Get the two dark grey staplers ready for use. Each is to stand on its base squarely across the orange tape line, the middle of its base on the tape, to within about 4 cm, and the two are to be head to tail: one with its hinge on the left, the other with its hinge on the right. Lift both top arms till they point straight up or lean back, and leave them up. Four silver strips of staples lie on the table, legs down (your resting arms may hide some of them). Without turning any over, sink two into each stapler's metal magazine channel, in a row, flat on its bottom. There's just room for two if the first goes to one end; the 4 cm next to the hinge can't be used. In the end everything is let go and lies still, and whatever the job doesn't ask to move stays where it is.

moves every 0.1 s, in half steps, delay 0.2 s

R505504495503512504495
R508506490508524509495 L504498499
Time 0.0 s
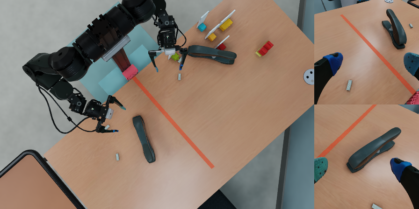C586 R454797245582547468470488405093e377759299 L506792299507534406401495490093e475756390

R527512483512540512500 L504498499
R540516472515550514500
R559522467520554510500
R568528459522558510500
R570536459524556508492
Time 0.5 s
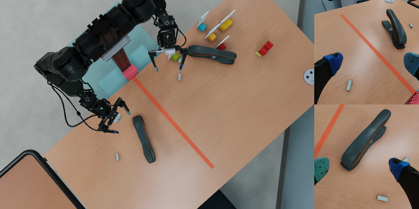C586 R458802241562561450443491419089e386766301 L506792299507534406401495490093e475756390

R568544461526556507492
R555546467525550505495
R547544477523544504500e585512456
R526536485519532503500e550504462
R517526493513520502500
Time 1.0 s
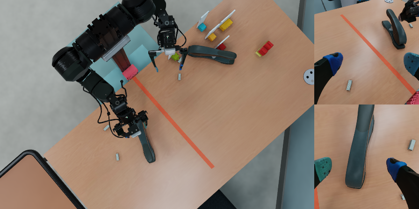C586 R471812231528576441411498455081e414779296 L506792299507534406401495490093e475756390

R506514499506512501500
R502506502504504501500
hold
hold
hold
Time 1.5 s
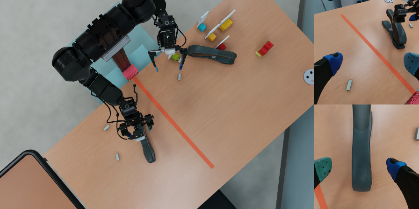C586 R474817230520580444406500466081e421780291 L506792299507534406401495490093e475756390

hold
R504508487515502505489
R508514476530502511489
R513520463537500511494
R511530459541500513500
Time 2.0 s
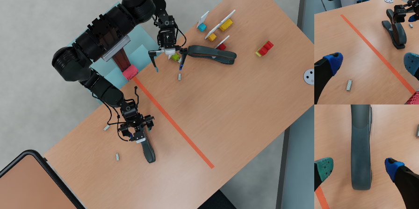C586 R474818229517585450406499467074e423779288 L506792299507534406401495490093e475756390

R505554471530500511491
R502568479516502507491
R500582500509500504495
R499580506507500503500e513490481
R503558507e509490482
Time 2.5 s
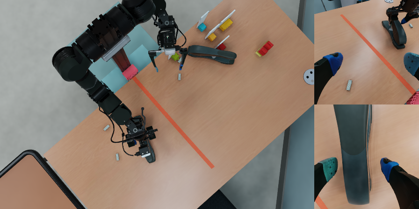C586 R475832221509595471405499467063e434774274 L506792299507534406401495490093e475756390

R496540501
R497520496
R500510502
R502504500500498498460
R504500499500498498460
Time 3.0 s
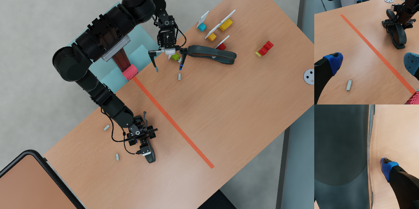C586 R475841222508596473405499468063e436773272 L506792299507534406401495490093e475756390

R502500502500500498466
R500500500500500500476
R500500500500500500476
R500500500500500500476
hold
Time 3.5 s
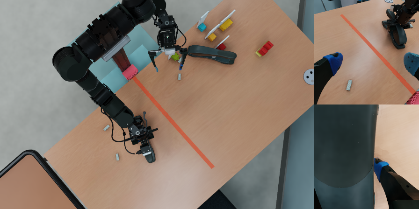C586 R476842222509596474406500467041e436773272 L506792299507534406401495490093e475756390

hold
R500494500
R500488500
R502468498
R501452496
R506444487493500497490
R509446484491500498490e478500490
R508466488493498497490e485498486
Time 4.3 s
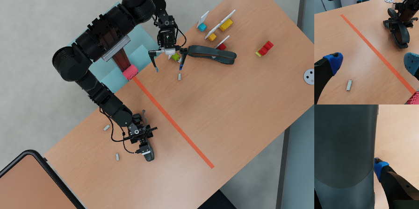C586 R475837224508597477405500468041e434774273 L506792299507534406401495490093e475756390

R506482489495496497490
R505492493
R505492493
R507492493
R507490493
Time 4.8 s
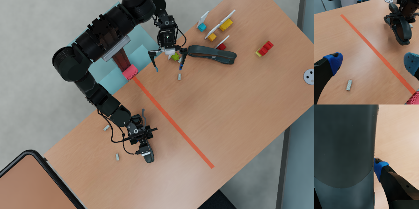C586 R475833224508597476405500468041e431774272 L506792299507534406401495490093e475756390

R505492493
R505494493
R503496495
R502498498
hold
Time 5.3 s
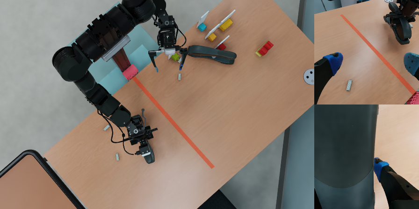C586 R476832223509596475406500467041e431774271 L506792299507534406401495490093e475756390

hold
R500496502500490500490
R501492504500480500490
R505488513500466500490
R508486523500454502490
R515488536500446502490
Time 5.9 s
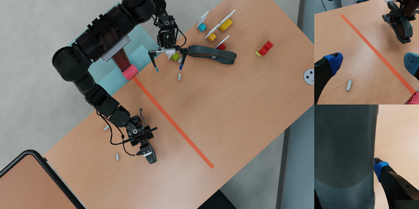C586 R476830223512596475410500457041e430774271 L506792299507534406401495490093e475756390

R519490545500442500490
R520496555500438500490
R522502561500438500490
R524506565502438500490
R527506566502438500490
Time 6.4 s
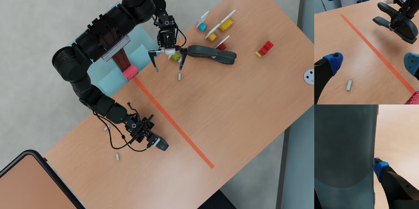C586 R481828232522596483442499419041e424775270 L506792299507534406401495490093e475756390

R527508566500438500490
R527510566500438500490
R527512566502438500490
R527512560502440500490
R524514554500442500490
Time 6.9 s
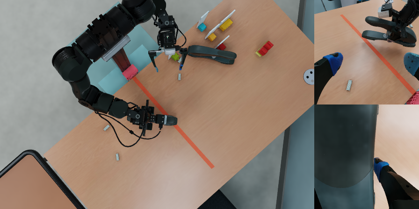C586 R487830249527596498495499400041e424775270 L506792299507534406401495490093e475756390

R526516554500442500490
R523516545502446500490e527482471
R517516536502450500490e528476466
R510516521498456500490
R501518508498464502490
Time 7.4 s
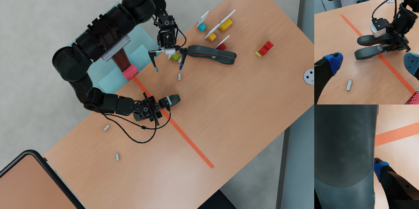C586 R493834263526596513545500411041e428772267 L506792299507534406401495490093e475756390

R503520506500476502490
R508518509502486500490
R505518505500494500490
R502518502
R504514501e516486489
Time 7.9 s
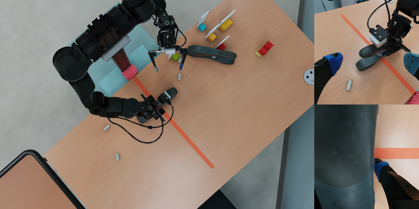C586 R493839264521596518565500424041e433769263 L506792299507534406401495490093e475756390

R507508505e516486487
R504504499
R501502496
R504500501
R504498501
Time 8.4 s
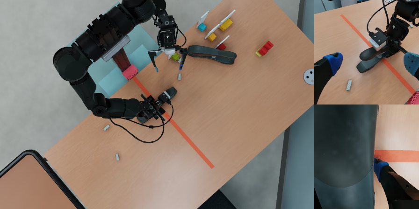C586 R493842265520596518566500425041e435767261 L506792299507534406401495490093e475756390

R504498501
R504498501
R504498501
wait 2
R502500500500500500523
R502500500500500500523
R500500500500500500518
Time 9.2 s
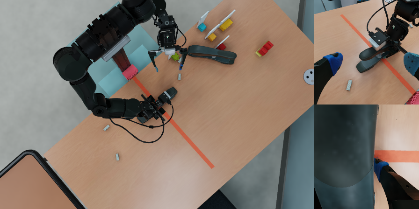C586 R493841265521596518566500425043e435767261 L506792299507534406401495490093e475756390

R492506501
R490506500
R491506498
R494504501
R496500501
R498498500
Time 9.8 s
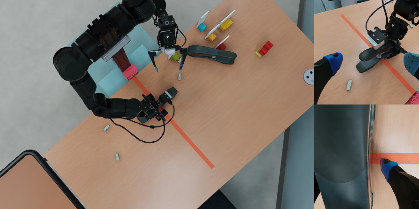C586 R494841265522596518566499425062e436767261 L506792299507534406401495490093e475756390

R508486509
R515478515
R536472530498502500500
R548474538496504503500
R559474552498504502500
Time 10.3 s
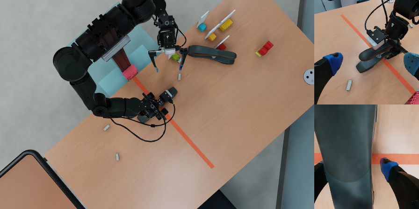C586 R495839266520597517565500424062e436767262 L506792299507534406401495490093e475756390

R555480543496506503500
R535490526496506503462
R523494514498504502462
R511496502498502502476e514490497
R503498495498502500494e507492493
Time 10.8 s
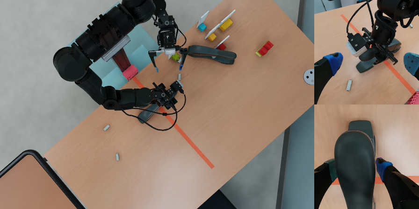C586 R506834277518597515563500422040e446766268 L506792299507534406401495490093e475756390

R501490494499500496500
R499482496503500495500
R497466494506500491500
R495454495510500486500
R492444491513500481500
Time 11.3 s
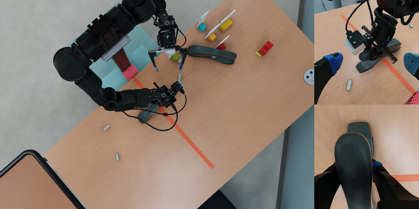C586 R507832277520597516562500421025e445765266 L506792299507534406401495490093e475756390

R492440487514500479500
R486436480520500474500e438484451
R480434477522498467500e427476448
R471434467524500463500
R465434464527502458500
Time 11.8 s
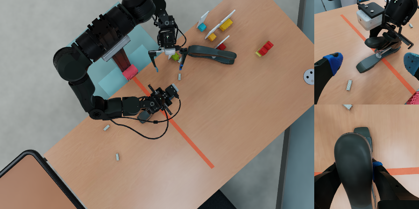C586 R504818274537588530561502420026e431764257 L506792299507534406401495490093e475756390

R457440455530510456500
R450448450529512458500e407466483
R444462449526514463500e419462489
R439476448522514467500
R440488452519514472500
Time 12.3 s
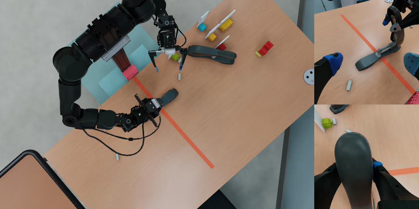C586 R495801265569555546556500417026e410758251 L506792299507534406401495490093e475756390

R439498448516516477500
R439506448513514481500e471478499
R442512452511512484500e485480495
R447518455508510486500
R451516456508510486500
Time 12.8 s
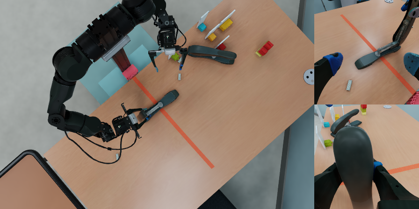C586 R483795254586524545546500411026e399754251 L506792299507534406401495490093e475756390

R456518461508510486500
R461520465508510486500
R466522468504510489500
R468526469502510491500
R473524477501508496500
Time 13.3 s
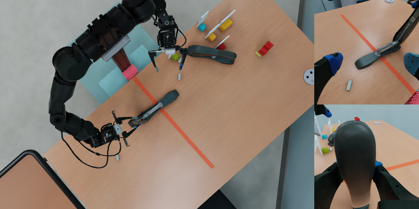C586 R473796244592504539539501408026e399755252 L506792299507534406401495490093e475756390

R478524482500508498500
R488518490
R495514497
R498512498
R498512500
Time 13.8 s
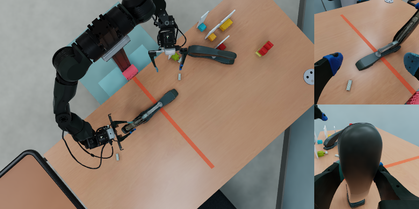C586 R468798240594496534534501406027e402758253 L506792299507534406401495490093e475756390

R498512500
R498512500
R498512500
R498512500
hold
R502492500
R502492500
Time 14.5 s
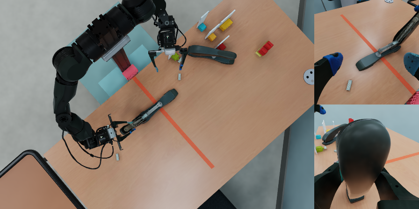C586 R468800240594501534534500406025e403758253 L506792299507534406401495490093e475756390

R502494500
R502496500
hold
hold
hold
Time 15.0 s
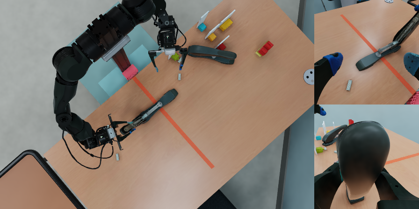C586 R468800240594500534534500406025e403759253 L506792299507534406401495490093e475756390

R500500500502500500531 L502508502512502500500
R500500500500500500531 L504514501523504502500
R498500500500500500519 L514528499539506501500
L522542500551508501500
R487500494498500502500 L530560498557508500485
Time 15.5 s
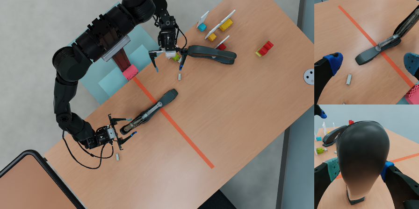C586 R468800240594499533533501406054e403759253 L507795300505546411401494491093e479757389

R476498490 L532572496559510499485
R453496476494498511500 L536586499561508499468
R436498463488498523500 L540590499561508499475
R421504456478498535500 L536590499559508499463
R415512461473496542500 L534586498557508500475
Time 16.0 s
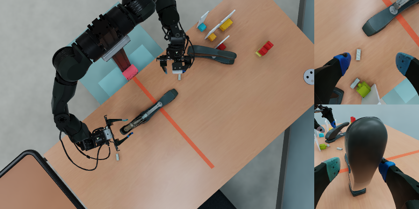C586 R460800236593508535535500406055e399755252 L515816301500588452400498497056e496765376

R422528474468494549500 L524572500551506499487
R432536484464492549500 L518560501546504497500
R445544498464488547491 L510542500533504500500
R452550505464486547491 L504528499522504500500
R462554513466484547479 L502512502512502500500e517494483
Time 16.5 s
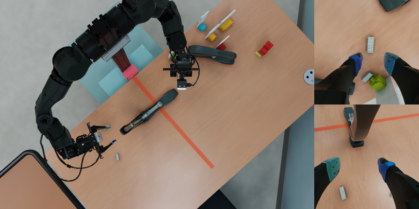C586 R442807230580551531541491409054e390744251 L521831301500599489400500500031e503772358

R467558518468482547484 L500504502e517492495
R473558521470480544491 L505500503
R476558523471482542500 L504502501
R480554524476484537500
R484552525482484532500
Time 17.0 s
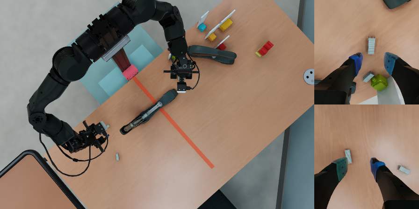C586 R432823232545588518559486420032e386739252 L521834301500600497400500502031e505772353

R494542521490488522500e507530507
R495532517493494516500e505528507 Le513492502
R499514506495500507500 Le513492502
R501504506 L503500504
R504500501
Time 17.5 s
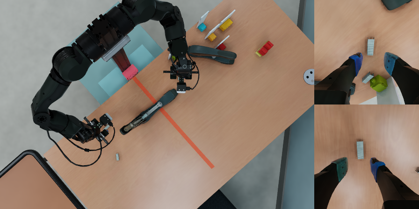C586 R428834236522597509569491428032e388743253 L521834301499600497400499502031e506772353

hold
hold
hold
hold
hold
hold
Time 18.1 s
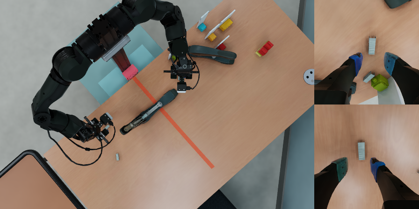C586 R428834236521597508569491428032e388744253 L522834301500600497400500502031e507771354

hold
L500512498
L502524498
L502532500502502500500
L497532496
L498524498
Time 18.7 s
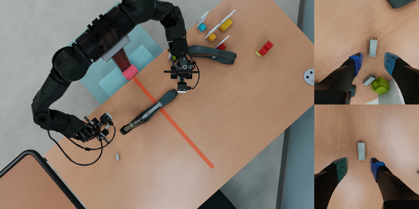C586 R428834236521597508569491428032e388744253 L522837302500600497400500501031e506771353

L498518500
L502508498
L499504496
hold
hold
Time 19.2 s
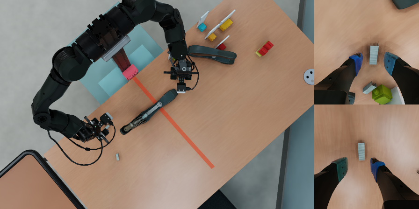C586 R428834236521597508569491428032e388744253 L522842302500600497400500501031e506772351

hold
hold
hold
hold
L500500500500502500469
L500500500500500500469
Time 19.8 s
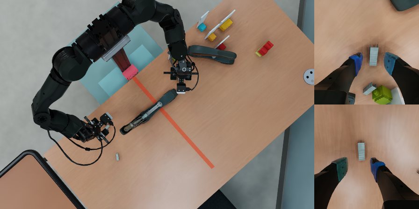C586 R428834236521597508569491428032e388744253 L522842301500600497400500502031e506772351

L500500500500500500483
L500500500500500500490
L500500500500500500490
L500500500500500500490
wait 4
L500484500
L500470500
L500460500
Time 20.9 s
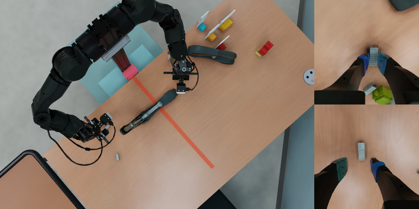C586 R428834236521597508569491428032e388744253 L522842301500600497400500503011e506772351

L503460506
L501476504
L499494504
L499500506
L499500506
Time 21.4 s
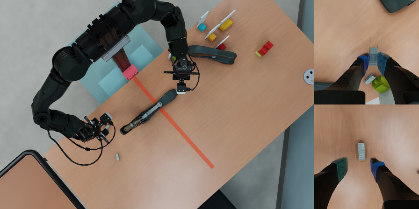C586 R428834236521597508569491428032e388744253 L522834300500600496400501504011e507771353

L499502506
L499502506
L501500504
hold
hold
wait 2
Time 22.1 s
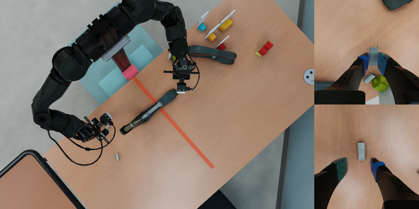C586 R428834236521597508569491428032e388744253 L522834301500600497400500503011e507771353

L492486487499512494490
L483474475498524490490
L463464442497540484490
L450460418494550481490
L429464391489554484490
L431474391490550481490e493502418
L427486392491550483490e488498415
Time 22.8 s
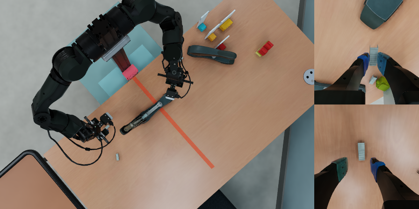C586 R428834236521597508569491428032e388744253 L514827290510599494405512530011e506772346

L430492395490550481490
L435504412489548484490
L442514427487546486490
L464520462492536487490
L481518483496526491490
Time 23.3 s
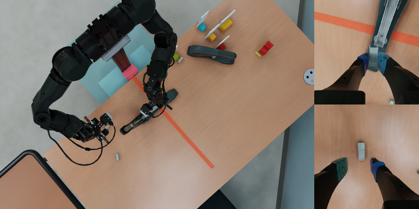C586 R428834236521597508569491428032e388744253 L497825264518596477428529563011e502772329

L491510494497514496490
L497502494
L499498496
hold
L499500496
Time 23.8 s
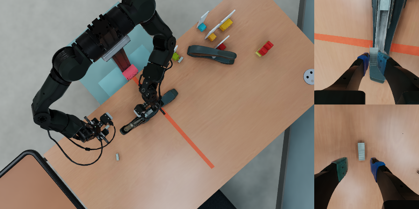C586 R428834236521597508569491428032e388744253 L493828261519594472439534572011e501772326

L499498496
L500498498
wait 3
R504510501500498500500 L500504502
R506522501 L499508504
R508530501 L495510507500502498490
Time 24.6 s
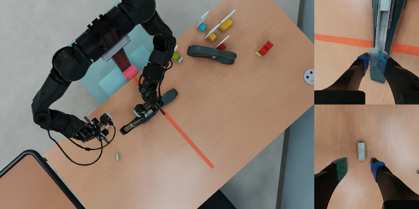C586 R428834237521597509569491428032e388744253 L493828261519594471440534572011e501772326

R506532499500498500500 L496512509
R502526500 L494512509
R500518498 L496512509
R499508494 L496510509503500504490
R499504496 L498510509
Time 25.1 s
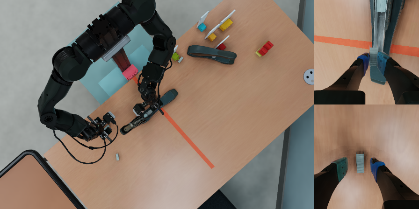C586 R430841238522597510570492429032e391749253 L492829261520593470442536573011e500772327

R499502496 L499508508510498508490
L501506506514498512490
L505506505519498513490
L507506505521498514490
L507506507523498516490
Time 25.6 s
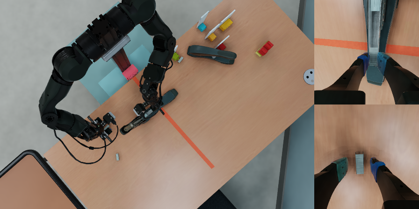C586 R430842237521597510570491429032e392750253 L492831262514596476440527576011e501772325

L509504506523498514490e514474467
R500500500500500500469 L509504506518498511490e516472468
R500500500500500500469 L511504504516500507490
R500500500500500500483 L504502501509500506490
R500500500500500500491
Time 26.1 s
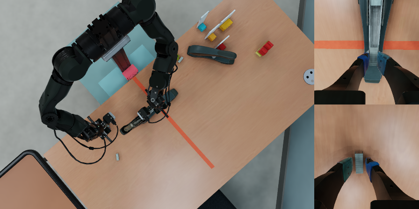C586 R430842237522597509570491429014e392750253 L493831263502600493438507578011e502767319

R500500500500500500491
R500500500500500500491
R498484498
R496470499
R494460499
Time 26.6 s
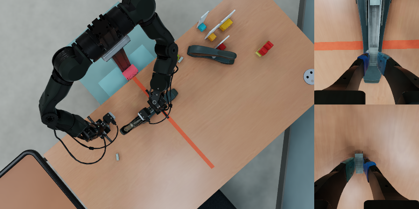C586 R430841237522597509570491430011e391749253 L493832263500600496438503578011e502766317

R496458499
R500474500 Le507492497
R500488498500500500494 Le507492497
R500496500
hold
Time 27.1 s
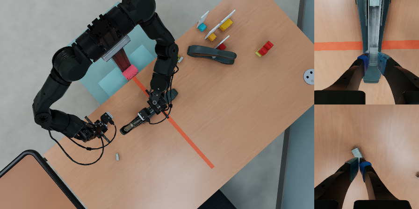C586 R429835237521597509571491430000e388745253 L493831263499600496438503578011e503766317

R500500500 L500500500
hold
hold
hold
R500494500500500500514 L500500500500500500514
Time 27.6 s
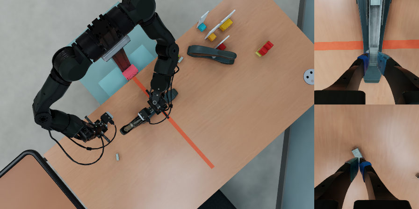C586 R429835237521597509571491430000e388745253 L493831263499600496438503578011e503765316

R500488498500500500509 L500500500500500500514
R498494498500500500528 L500498500500500500511
R499504496498500500521 L500496500
R500506498500500500513 L500488500
L500480500500498500500
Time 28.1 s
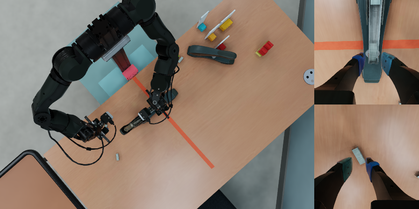C586 R429834237521597510571491430024e388744253 L493831263499600496438503578023e503765317

L502474502498488502500
L507470503494478503500
L517472515493466505500
L519474525492456510500e533500547
L532476543490448510500e541500568
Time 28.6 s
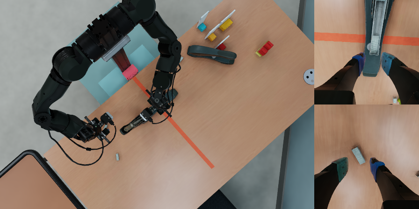C586 R429834237521597510570492429031e388744253 L495826264499600493429504570023e506765320

L544474553487446506500
L551478568487444508500
L554478571485444509500
L563480578483442505509
L564482580482442503509
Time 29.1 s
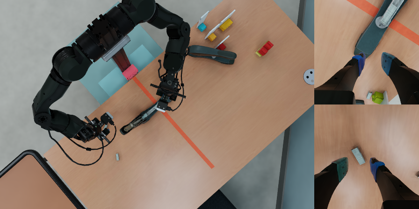C586 R429834237521597510570492429031e388744253 L506820276498598482404503529023e515765339

L567486585484442501516
L569486587484442501512
L571488588486442499517
L576490590487442496512
L571494588487442494517
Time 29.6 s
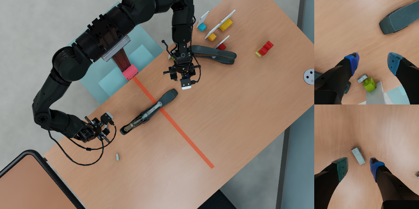C586 R429834237521597510570492429031e388744253 L524816297510594468403502475045e516757365

L571496588488442492512
L564500582490444492521
L563500578492444489516
L554504569492448491508
L548506562494450491500e464520523
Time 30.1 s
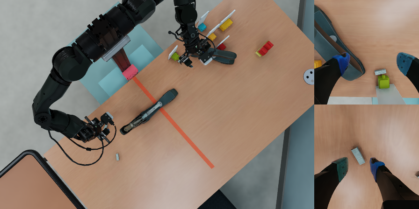C586 R429834237521597510570492429031e388744253 L543814317533589467429500430075e513746380

L535510548496456491500e454544517
L523514538495456493500
L515514526495464495500
L513510518497470493500
L508508511497478494500e466544492
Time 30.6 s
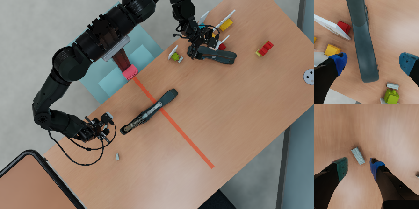C586 R429834237521597510570492429031e388744253 L552815329551584480462501408079e506750384

L505506503497484494500e464546490
L500506502498488500500
hold
L504498499
hold
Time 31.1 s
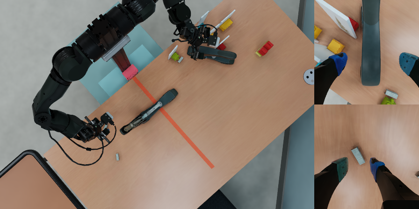C586 R429834237521597510570492429031e388744253 L553817331556582486476500403079e500758383

hold
hold
hold
R498486500500486502500 L508508501503500514488
R496472501498472502500 L516518499505500528488
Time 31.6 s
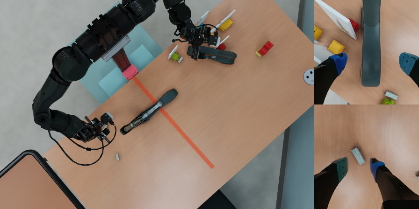C586 R429834237521597510570492429031e388744252 L554817331557581487477501403079e501758382

R494480499500456500500 L524524498507500529482
R490498500500444500500 L520532498507500527488
R489514498500456502500 L510536498503500518493e507524470
R496522499500468502500 L506536501501500508500e492528477
R500516500500484502500 L495532497
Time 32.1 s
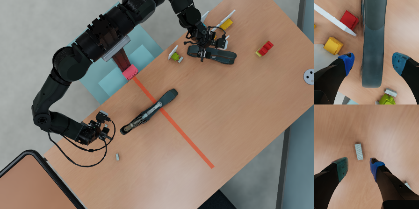C586 R428831237517597515590491457031e389743251 L558822331539592492478501403057e507759377

R498506500e498514509 L500518500
Re494510509 L500506500500500498460
L498504498500502498460
R497502505 L500502498500502500473
R496500503 L500500500500500500480
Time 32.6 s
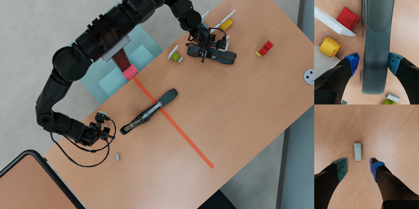C586 R428834236515597516594491467031e390745251 L558827331537593491478499402039e506762374

R498500500 L498502502502500500480
L498502502502500500480
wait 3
L500500502
L499496496
L498494490
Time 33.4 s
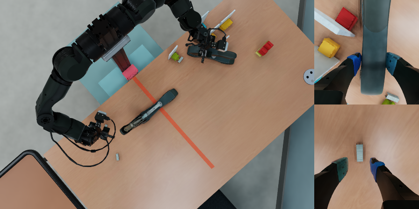C586 R427834237515597517594492467031e390745251 L558827330537593491478500402035e506763373

L494494481e492516487
L493494471e490522481
L491496465494500503490
L491496465493502503490
L497494474494504501490
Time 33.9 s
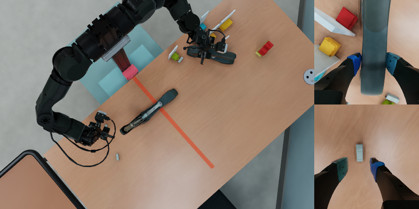C586 R428834236515597517594492467031e390745251 L557827329538592495479503402035e505765372

L503494485
L504492487e493510493
L504492487e491510494
L502494489494500499527
L502494491496502499527
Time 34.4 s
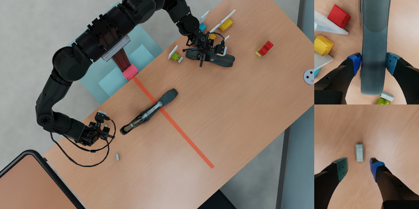C586 R428834236515597517594492467031e390745251 L556828326536593494478502402035e504766370

L501496496498500498521
hold
hold
hold
hold
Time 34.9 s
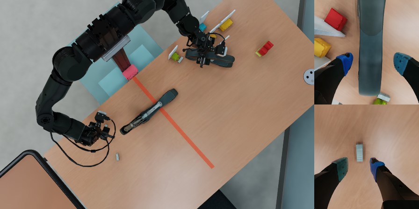C586 R428834236515597517594492467031e390745251 L557826325537592491478500402061e504767369

hold
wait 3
R500514502
R501526504
R503534506
R500534502
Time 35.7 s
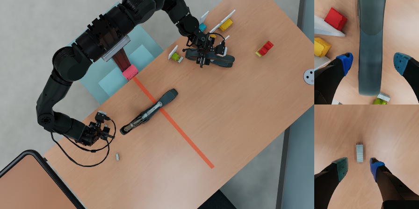C586 R428835237515597517594492467031e391746251 L557826325537592491478500402061e504767369

R498526502
R496518503
R498510502
R498506502
hold
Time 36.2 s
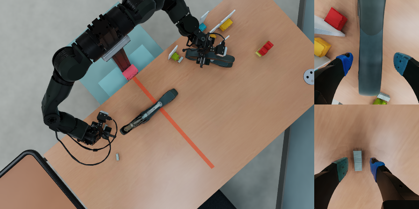C586 R428841237515597517594492466031e394751252 L557826325537592491478500402061e504767369

hold
hold
hold
Re497506507
Re497506507
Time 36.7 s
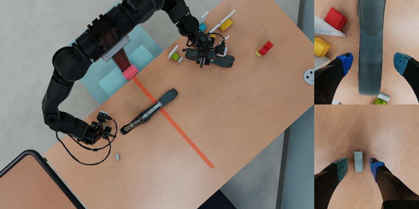C586 R428842237515597517594492466031e394751252 L557826325537592491478500402061e504767369

R504500499500502498469
R500500500500500500469
R500500498500500500483
R500500498500500500490
R502500500500500500490
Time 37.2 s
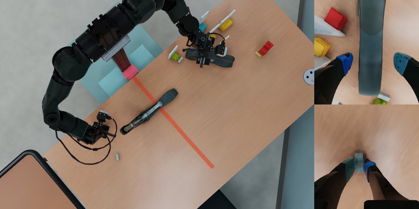C586 R428842237515597517594492467011e394752253 L557826325537592491478500402061e504767369

R500500502500500500490
hold
hold
hold
hold
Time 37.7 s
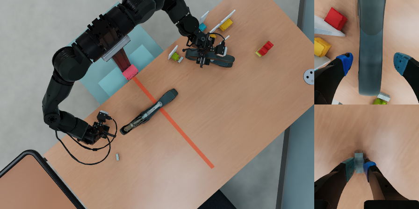C586 R428842237515597517594491467011e393751253 L557826325537592491478500402061e504767369

R498484498
R496468499
R497456494
R499456494
R504472497
R506490497
R506498499
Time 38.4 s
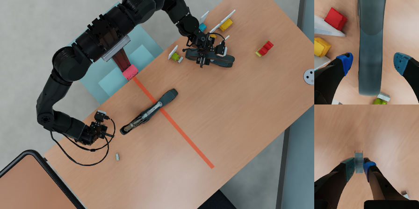C586 R426835237513598517594493468011e390747252 L557826325537592491478500402061e504767369

R504498497
R504498497
R504498497
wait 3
R519492513498506490490
R534484528495512483490
R551480558494516477490
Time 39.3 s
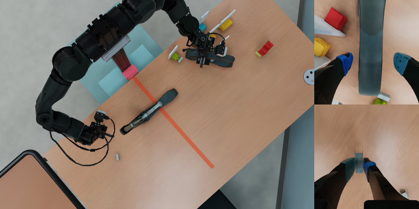C586 R427834237515597517594491466011e389746253 L557826325537592491478500402061e504767369

R563480576491520475490
R579478585491520475490
R585478584492518477490
R597480573494520479490
R604482566495522483490
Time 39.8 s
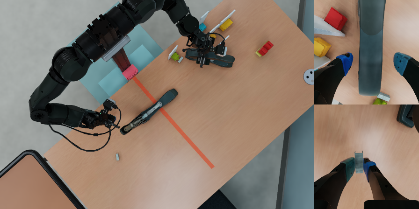C586 R442829249535594501583470453011e385747257 L557826325537592491478500402061e504767369

R610484545495522487490
R614486534498522490490
R610490510497522494490
R605496495499520496490e589552508
R582508481500518500490e581532497
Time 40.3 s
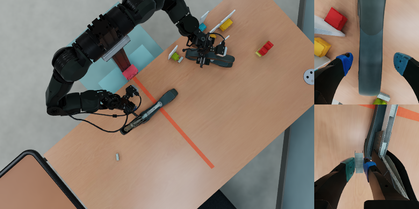C586 R469826261544589489568459439011e395762262 L557826325537592491478500402061e504767369

R568514473498514502490
R545516477500510502490
R529514482500508502490
R510510490
R506504499
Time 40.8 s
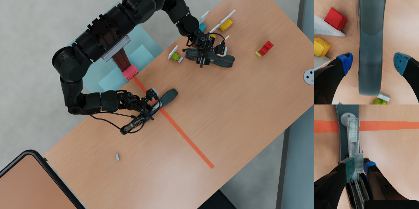C586 R486827257542589482559458431011e411770263 L557826325537592491478500402061e504767369

hold
hold
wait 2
R499504504 L506522501501500506500
R499508506498498498490 L511544502502500512500
R498510509 L515558503505498513500
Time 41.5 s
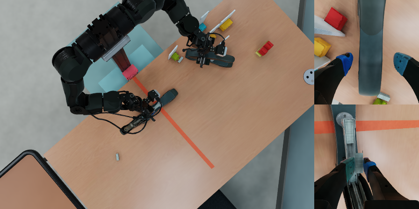C586 R487828256542589482558459430011e413771263 L557827325536593491478500402061e504767368

R496512513 L515564503505498513500
R494512513 L511550502501500508500
R494512511 L507532503
R493510507 L504516501
R495508507 L504508497
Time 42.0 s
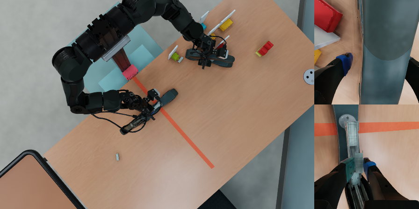C586 R487830257543589482558458430011e413771264 L559840326527596494478500402061e506770360

R497506505507500507490 L504502497
R498504502512500512490e517492483 L504498497
R502502500517498513491e524488477 L504498497
R501502496517498515491
R499502494517500517491 L504500499500500500460
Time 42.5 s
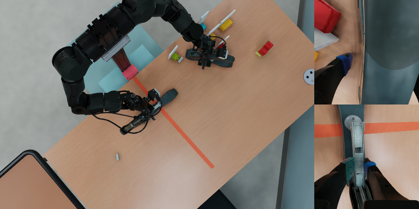C586 R486831258538592488560465428011e415770263 L559842326527596494479500402061e506770359

R500502498517500517491 L504498499500500500460
R500502498515500514491e528480474 L502498500500500500467
R500502498512500512491e525476471 L500500502502500500475
R499502494505498507491 L500494502502498500475
R497502493 L500488502502498500475
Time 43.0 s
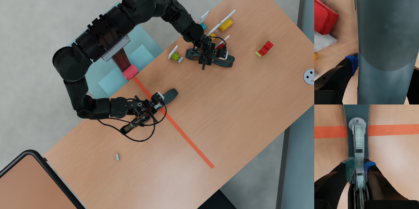C586 R487831259526596503563485424011e421768259 L559842326527596493478499402040e506770359

R497502496 L502468500
Re504488487 L506452499
Re503486485 L514444497
R495500495 L513446495495502495490e497496517
R495502497 L509466496e495500507
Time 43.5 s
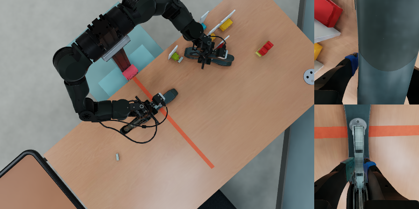C586 R487831259524597505564488424011e423766256 L557837326525597496478501402041e506769362

L507484495
L505492495
L506494497
L507492497
L507492495
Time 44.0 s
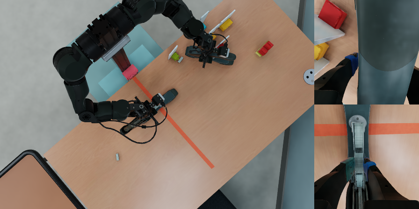C586 R487832258524597504564488424011e423765255 L558833326526597495478501402041e506768364

L507494497
L506494497
L504496499
L504496499
hold
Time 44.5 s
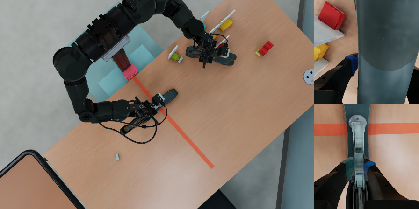C586 R487832258524597504564488424011e423765255 L558832326526596494478500402041e506768364

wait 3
R500500500500500500515
R500500500500500500515
R500500500500500500512
hold
hold
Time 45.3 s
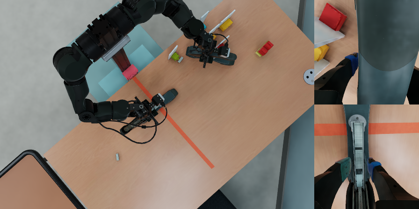C586 R487832258524597504564488424023e423765255 L558832326526596494478500402041e506768364

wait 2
R500498502
R500494502
R502482500
R500472500
R504464497500500500516
R504460497500500498516
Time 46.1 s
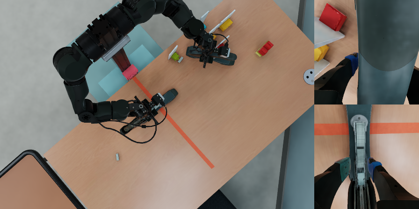C586 R486830258523597504564488424024e423764255 L559832326527596494478500402041e506768364

R504474499500498498509
R502490500e501490492
hold
hold
hold
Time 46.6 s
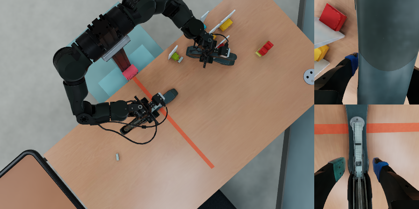C586 R487824258524597504564488424040e422763253 L559832326527596494478500402041e506768364

hold
R504494491502510498500 L493488495500510500490
R507490482502520498500 L486474488500520498490
R509484462502534498500 L464460480498536500490
R509480448502542498500 L444454472499546504490
R504476424500552498500 L426452463499556508490
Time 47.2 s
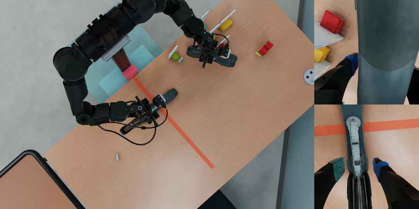C586 R487823256525597503557488419040e422762252 L558827324528596490469499405041e506767366

R498478413500558500500 L419452456499562508490
R486480401502562500500 L404464455502566510490
R477484398504564497500 L400472454504566511490
R464490397502566500500 L394484455506564511490
R459496402504564499500 L396488452508564509490
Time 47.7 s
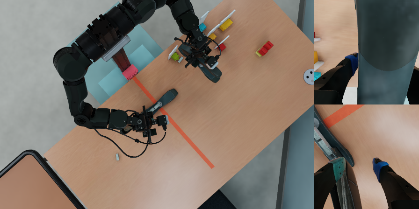C586 R487818237526596493513490401040e422761251 L540815314514597479427496432041e508762372

R451502410506564497492 L397496450507566505490
R443508413505566495492 L393504449507566505490
R439514424503564493495 L394514453507566503490e513516451
R433522433503564493500 L394520455507566503490e514516443
R427528445505562493500 L397528458504566499490
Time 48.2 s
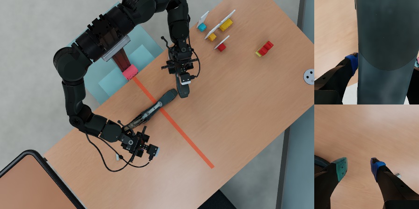C586 R477817214523596482457493410033e419759250 L516814302499598482402495481041e510764365

R424532451503562493500 L397536458504566499490
R422536464501562494500 L399546462502564498490
R424538473499560494500 L404550463500562498490e486520437
R428540483499554496500 L413554467496558501490e488514445
R433540490499548496500 L421554470494556501490
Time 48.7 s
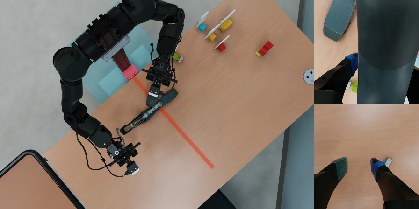C586 R460823201518594471416499445033e414761252 L492822291492599486407498537041e509770351

R443538498500542498500 L435556478493546503490
R450536503500536500500 L441554480491540508490
R465528507500526502500 L461548487495528507490
R477524508502520502500e507516517 L474540493497518507490e475512488
R491514508502510500500e508514513 L485530497499508504490e477512496
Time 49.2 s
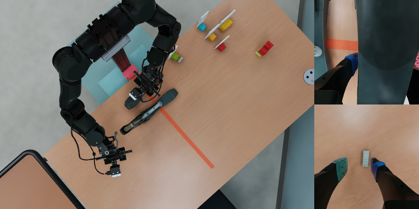C586 R445831198507593464402500480033e410764256 L477835284483597483430500571041e505773342

R497508507 L486524501
R499504504 L484518503
R501504504 L484512503
R501504504 L484506501
R501504504 L482504503
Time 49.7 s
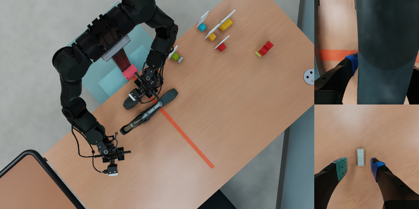C586 R443833198505593464401500487033e411766258 L476841283481597482433501574041e503774340

R501502504 L480502502
L482502503
L482502503
L484502503
L486500503
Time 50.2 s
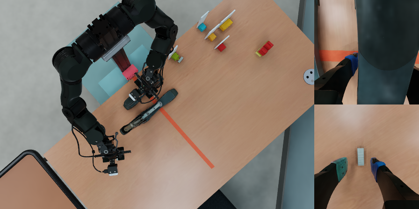C586 R443833199505593464401500487033e411766258 L476841283481597482433501574041e503774340

L492500501
hold
hold
hold
hold
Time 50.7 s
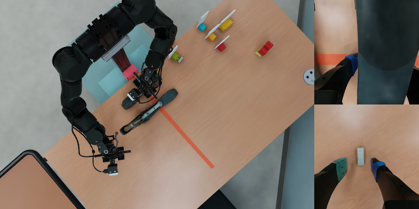C586 R443834199505593464401500487033e411766258 L474841283480596483434500575041e502775340

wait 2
R500512500 L500500500500500500522
R500524500500498500500 L500500500500500500522
R500532498 L500498500500500500517
R501530494498498500500 L505500503
R501522494 L497490496
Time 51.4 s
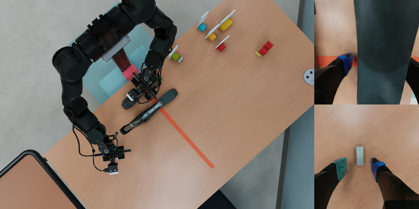C586 R443837200505594465401500486033e413767258 L473841283479596482434500575060e502775340

R501514496 L492482489504500497500
R501506494 L474476472505500493500
R501500496 L464476460506498489500
R501498496 L455482455508498488500
R501498496 L462490460510498488500
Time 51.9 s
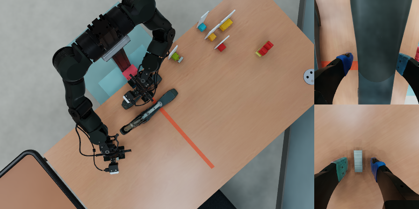C586 R443842199505594465401501486033e417767258 L469837279481597484435499576061e499775336

R501498496 L475496476508498490463
R501498496 L490500488507498493463
R502498498 L504506499507498493476
L511508502503498495494
R500500498500500500468 L509498504500500500500
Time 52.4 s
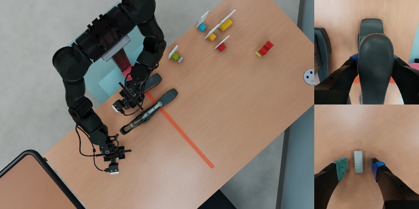C586 R443842199505593465401500486033e417767258 L460833271486598489434499575027e491775325

R500500498500500500468 L511490506498500502500
R500500500500500500482 L513472506493498507500
R500500502500500500491 L514460508488498510500
R500502500500500500491 L518452509483498515500
R502500500500500500491 L519448513482500522500
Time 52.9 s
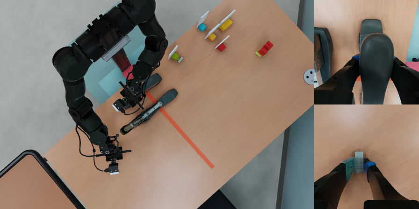C586 R443841198505593465401500486011e417767258 L460829271482597485434499575024e493775327

R501486504 L524442518477498527500
R501468506 L528440521471498530500
R498460502 L538440528468498534500
R494460501 L543442535468498536500
R496476503 L553450543470498534500e558442595
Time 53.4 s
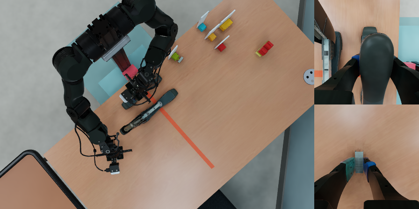C586 R444838199505593465401500485011e415767258 L464814274459584465434499576024e504773342

R498490498 L558458548471498532500e555432589
L565472553477498527500
R496500499 L565482555482498522500
L567496555485496519500
L567506555488498514500e519448535
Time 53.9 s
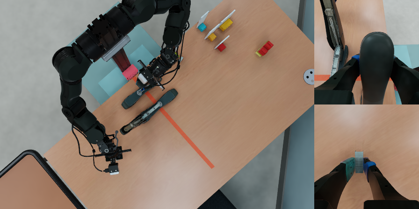C586 R443834200506593464401500484011e411766258 L474799283434551444435500576024e515761363

L565516555490498514500e520456521
L563520553492498512500
L558520548492498514500
L555522545492498512500
L550526541494496509500
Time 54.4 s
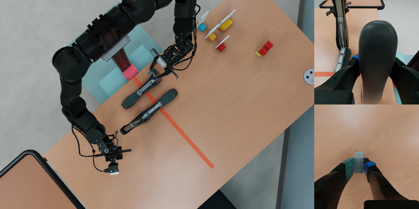C586 R443834199506593464401500484011e411766258 L487796294427526437435500576024e518752370

L546530538496496509500e512498486
L541530535497498507500e510502480
L537532534497500505500
L529528527498500502500
L524526522500498500500
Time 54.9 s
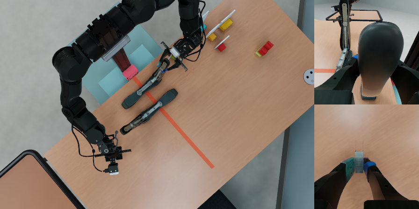C586 R443834199506593464401500485011e411766258 L496797303425509435434499575025e519752368

Re503506507 L515518514
Re503506507 L510514508
R505502505 L505512505
R505504507 L505512505
L505512505
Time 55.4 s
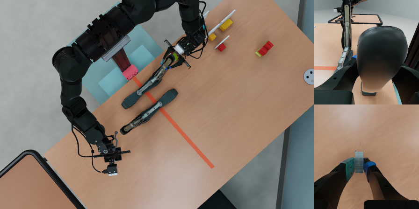C586 R442833199505593463401500486011e411767259 L500799305425504434434499575025e519754366

L503512507503502495500
L503510506
L501506504
L498504502
hold
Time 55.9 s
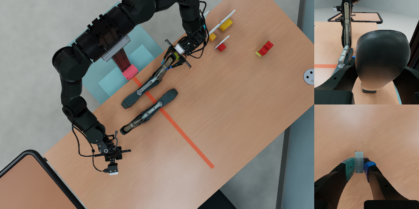C586 R443834200505593464401500486011e411767259 L500800306425506434434499575025e519754366

hold
hold
R492498510498488498491 L498502500502500500536
R485496519494478499491 L498502500502500500536
R474498535487464498491 L502490498496498503523
R479496549485452495491 L504490497496498503505
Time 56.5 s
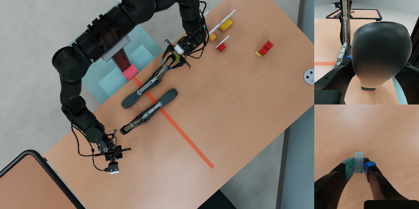C586 R443834201508593464402501480011e408767261 L500802306425509435435499576046e519754366

R483502572485442495491 L511490504
R490502579484440493491 L519492513502496500500
R500500589485438495491 L534492528509490494500
R505498593485436497491 L546488540515484491500
R519494600487436498491 L552494547526476489500
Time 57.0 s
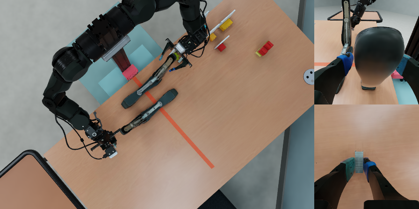C586 R440833216531587460421500439011e390764269 L502800308426508434433499574060e519753367

R521492604488436502491 L552500549535470489500
R534486606488436502491 L547514546541466492500
R540482604487436505491 L545526543544464494500
R550480607487438506491 L537536536547464499500
R554478606485438507491e505506503 L532544531549464501500
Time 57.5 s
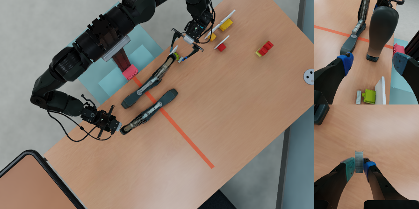C586 R446831240549582472466488407011e381757271 L516802319447535423416488552060e519740377

R561478600485440507491e513520506 L524548522549464503500
R569478595485444507491 L520550519550464505500
R569484589485448507491 L515550515548466507493
R570486581487450506491 L516550511548466507493
R564492569489456506491 L516546507548466507495
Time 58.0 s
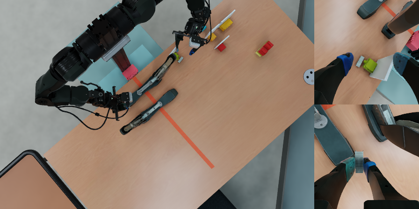C586 R459827264552585487520474406011e384760272 L524814325472567432405471511059e519734379

R560496560489460504491 L512540500548466507500
R548504550491466504491 L509534496546468508500
R540508541491472506491 L508528490546468508500
R529510527493478505491 L506524489546466508500
R524508522496482503491 L503518485544466508500
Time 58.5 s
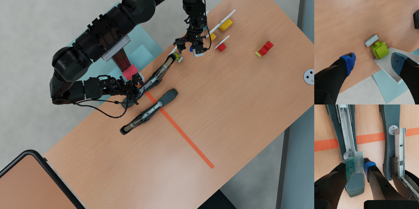C586 R473826280550587497552467421011e395769273 L528826329483591463410470467053e519737377

R512506508496492503491 L499516486540470507500
R505504503 L499514486538470507500e492560469
L493512485536472506500e488562468
L487514484532470506500
L482514489527476505500
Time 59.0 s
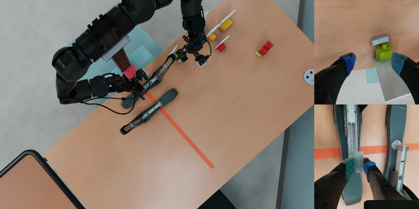C586 R476828284548588499560466427011e400772273 L528831327484599496426485435053e520749369

L489512484523480502500
L488510488516486501500e489530474
L488508490513490502500e486528480
L493504495506492501500
hold
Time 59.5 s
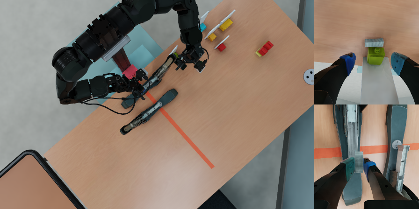C586 R476828284548588499560466428011e400772273 L524834324481597514438499421053e518758361

hold
hold
hold
hold
hold
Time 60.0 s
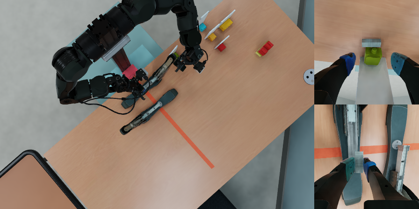C586 R476828284548588499560466428011e400772273 L523834323480597515440500420053e517760360

hold
R496502501 L500512502
R494506501 L500522502500498500500
R493510505 L498530500
R491512506 L496532501498498500500
R491512508 L498526500
R491510506 L498518500
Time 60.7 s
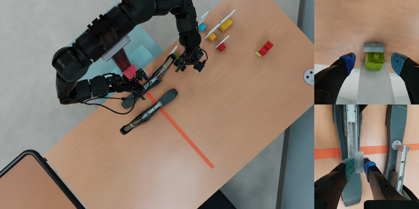C586 R476829284549587499560465428011e400772273 L523838324480597516442501419053e516761359

R493506505502500502491 L499510496
R495506505505500503491 L499504496
R494504501509500506491 Le492510499
R496502499514500512491 L500502498e490510500
R497502496517500515491 L495502497
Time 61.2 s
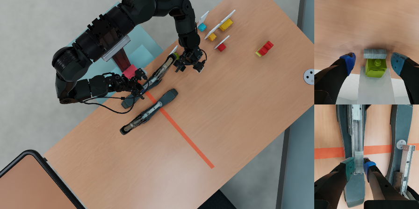C586 R475831285547588501561468428011e400772273 L524842324481597516442501419053e515763358

R497504494517500517491
R497504494517502517491
R497502493517502517491
R497502493517500515491e521492470 L500500498500500500460
R497502494512500512491e520488464 L500500500500500500460
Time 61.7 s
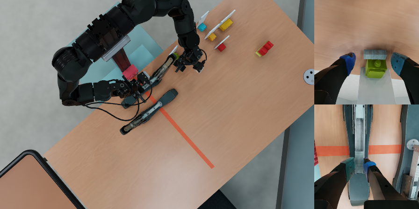C586 R474831285536592514564487424011e404772271 L523842324479597515442500418053e514764358

R499502492503500507491 L500500500500500500461
R497502496 L500500500500500500468
L500500500500500500468
L498500500500500500468
L500484500
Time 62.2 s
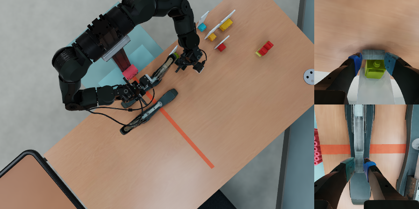C586 R474831284530593521564497423011e407771267 L523842324480597515442500419032e514764358

L502470500
L507460497
Re505490481 L507460497
Re505490481 L503474495
L503488493
L501496496
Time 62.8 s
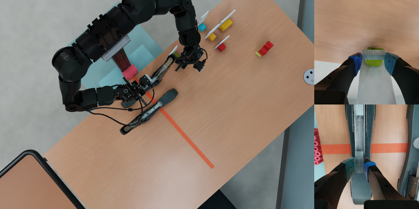C586 R474831284529593521564497423011e407771266 L523835324479597516441501419032e516762361

L504498497
L504498497
L504498497
hold
hold
hold
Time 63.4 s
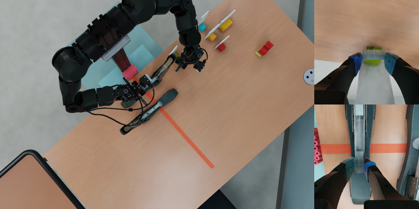C586 R474831284529593521564497423011e407770265 L523835324479597515441500419032e516761360

R500500500500500500515 L512492486500490500490
R500500498500500498515 L521486470500482500490
R502498498500500498511 L537502448500472500490
L540522433500468502490
R500490502e505490483 L535538449500472500490
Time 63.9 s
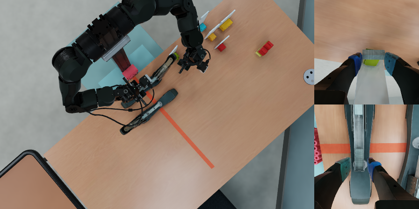C586 R474831284529593521564497423023e407770264 L527833320479597514449501414032e517761357

R500482502e504488479 L526542467500480500490
R489470494 L512534490502488500490
R478460490 L506522497
R449468479500500500510 L502510500
R431476470500500498510 L500504498
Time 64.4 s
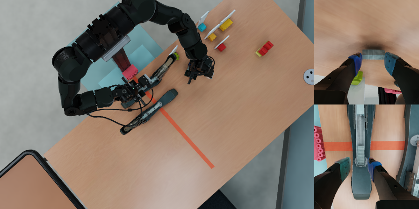C586 R471826283529593521564497423024e404765261 L533841311476597510465501406032e516765343

R411498468500500500534 L499502496
R407510469502498500530 L499502496
R420516472500498502517 L500502498500502500521
R437514477 L500502498500502500521
R470508491 L500502498500500500518
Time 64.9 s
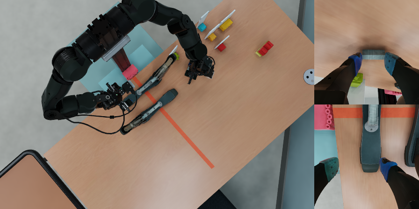C586 R454825275530593521564497423061e391755258 L533842311476597510466501406033e515765342

R485504497
L502498500496510499500
L502494500493520495500
L500490502489534494500
L497490507488546492500
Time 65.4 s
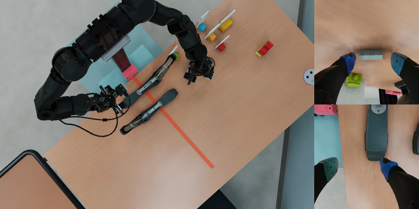C586 R448827273529593521564497423062e387751257 L534841309478597507460498409052e516765343

L497490507486554490500
Re505496493 L495490505484558493500
Re504494491 L496494509486560492500
L495494507486560490500
L495496505484560493500
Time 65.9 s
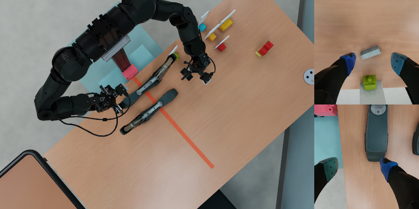C586 R448827274530593521564497423062e387751257 L534838309487599502426492433052e517763350

L495496507485560495500
L496496509487558494488
L495496507486558492488
L493496505485558495483
L493496507485556497489
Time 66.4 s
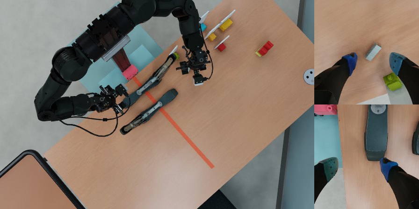C586 R448827273529593520564497424062e388750256 L535836309494600492402493482045e519759356

L496496509487548496494
L496496509489544496500
L493496507493534497500
L495496507495524497500
L497498505498512498500
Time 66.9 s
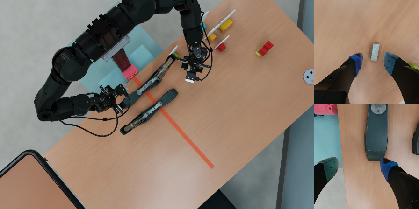C586 R448827273529593521564497424062e388750256 L534834309493598482404498527031e520756361

L497500507
L497502507
L497502507
L497502507
L497502507
L499502504
hold
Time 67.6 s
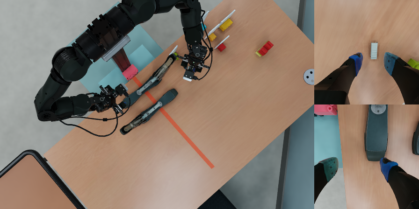C586 R448827273529593521564497423062e388750256 L534834309493598480406500534031e520755361

hold
L498514502
L497526505
L493536505
L493538503
L496528501
L498520500
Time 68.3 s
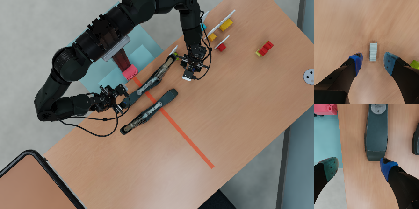C586 R448827273529593521564497423062e388750256 L533838310493598481406500535031e520756360

L500510500e505496493
L498506500e507494495
L504500497
L507498497
L506500497
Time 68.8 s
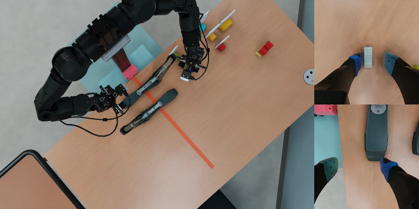C586 R448827273529593521564497423062e388750256 L532842311492598482407499536031e520758358

L504500497
hold
hold
L500500498498500500469
L500500498498500500469
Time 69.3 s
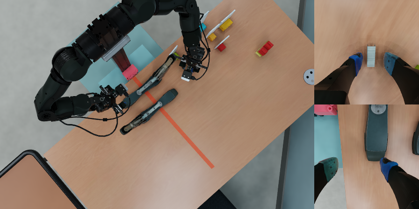C586 R448827273529593521564497423062e388750256 L533842311493598482406499535031e520757358

L500500500500500500483
L500500502500500500490
L500500502500500500490
L500500502500500500490
hold
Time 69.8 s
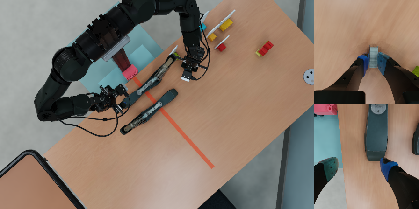C586 R448827273529593521564497423062e388750256 L532842310492598481406499535011e520757359

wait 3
L500484500
L500468502
L503460504
L504458497
L503474495
L501490494
L499498496
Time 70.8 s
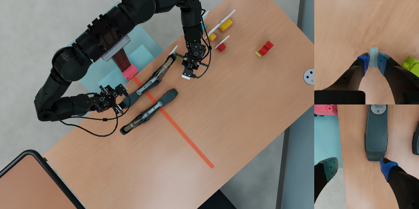C586 R448827273529593521564497423062e388750256 L533835312492598481406499535011e521753362

hold
hold
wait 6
L503490485503502504490
L509480470503502506490
L509464439501506504490
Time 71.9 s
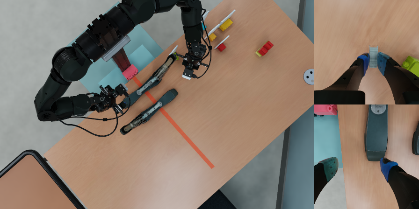C586 R448827273529593521564497423062e388750256 L533834311492598482406499535011e522753361

L507454428502508502490
L484444413499512494490
L467442412498516488490
L435450423495522485490
L415458435492526479490
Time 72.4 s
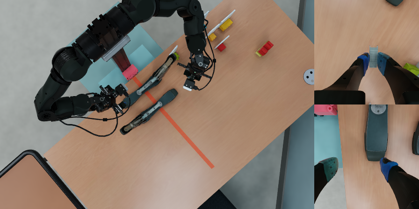C586 R448827273529593521564497423062e388750256 L533824296491599485409498541011e523754353

L393476461490532481490
L381488475489534484490
L378508498488532488490
L374520511486532492490
L386532521489528496490e453552521
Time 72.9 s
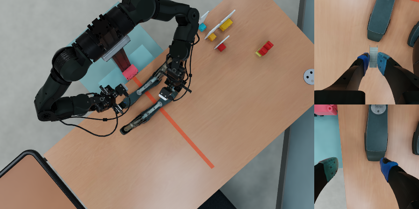C586 R448827273529593521564497423062e388750256 L511816283505597476422518559011e522758347

L392538522489526498490e444556527
L413544526492518499490
L431544523492514499490
L453538519494508499490
L466534514496504499490e458526526
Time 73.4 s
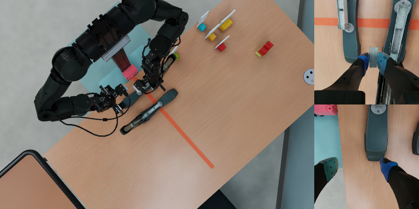C586 R448827273529593521564497423062e388750256 L487824287505593463438532572011e512768351

L483520507e466520523
L487512508
L496504503
hold
hold
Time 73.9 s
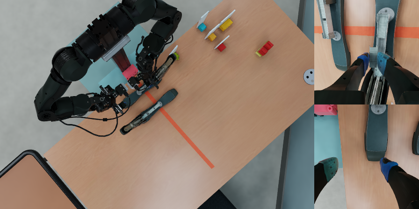C586 R448827273529593521564497423062e388750256 L483828288506592462440534572011e506771354

R488498488 L494506503
R476494478 L493508503
R466500468 L491512506
R464506468 L489512506e474512515
R475508476 L490512510e471512520
R486506490 L488512510
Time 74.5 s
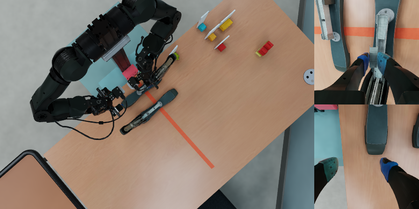C586 R444826270531593522564497423062e386746256 L482829288506592461440534572011e506772354

L493508507
L495506505
L496504503505502503490
L496504503507502507490
L496506501512500510490e491506494
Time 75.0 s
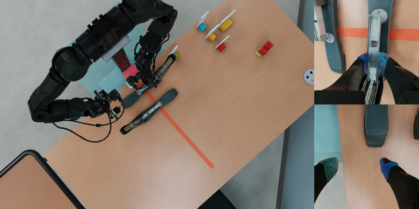C586 R442826268530593521564497423062e385744255 L481831290505592462440533573011e502773356

L498504500514500510490e492506489
L500504500514500512490
L500506500514500512490
L500506500512500508490
L500506502509500506490
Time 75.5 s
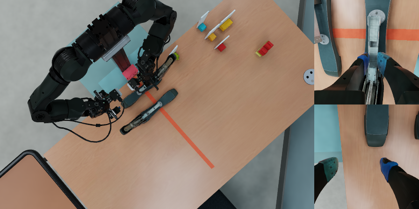C586 R442826268530593521564497423062e385744255 L481831290496596472437519575011e502774354

L500504500505500505490
L500504502e511496492
L500504502e511496494
L500504500
L498504500
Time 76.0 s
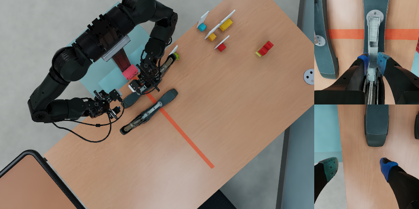C586 R441826268529593521564497423062e385744255 L481832290493597476437514576011e503774352

L498504502
L498504502
L498504502
L498504502
L498504502
L500504502
L500504502
L498504502
L498504502502500500514
L498504502502500500514
L498504502502500500511
L495504507
L495504507
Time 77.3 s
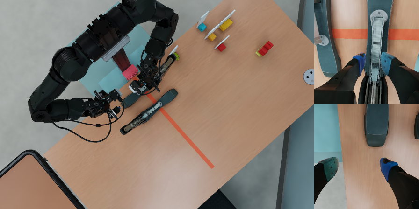C586 R442826268530593521564497423062e385744255 L481831289494597475437516576022e503774351

L495504507
L497504507
L497502507
L495500507
L495486505
L502468500
L503448493496500499516e522488496
L507438493496500499516e527484493
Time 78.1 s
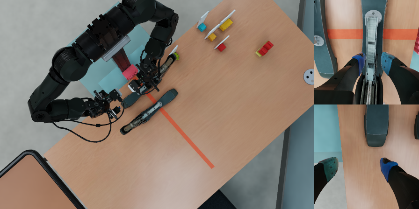C586 R442826268530593521564497423062e385744255 L480830290492597478437513577023e504773351

L510438490495500497509
L506446491
L507466493
L511484492
L509494494
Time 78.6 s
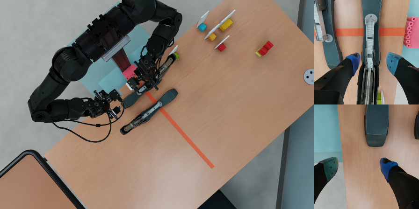C586 R442826268530593521564497423062e385744255 L479819291491597478438512577039e507771351

L509494494
L507492493e509494494
L509492492
L506496497
hold
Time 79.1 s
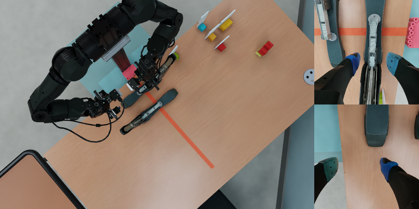C586 R442826268530593521564497423062e385744255 L480818290492597476437514576039e508771350

hold
hold
hold
hold
hold
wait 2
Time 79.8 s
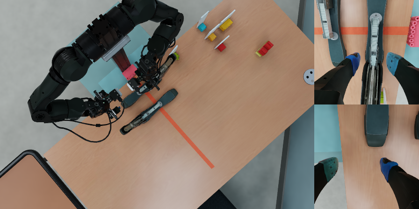C586 R442826268530593521564497423062e385744255 L480818290493597476437514576039e508771350

hold
hold
hold
hold
hold
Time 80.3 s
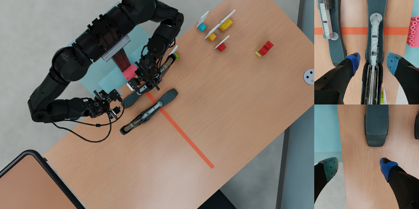C586 R442826268530593521564497423062e385744255 L480818290493597476437514576039e508771350

done
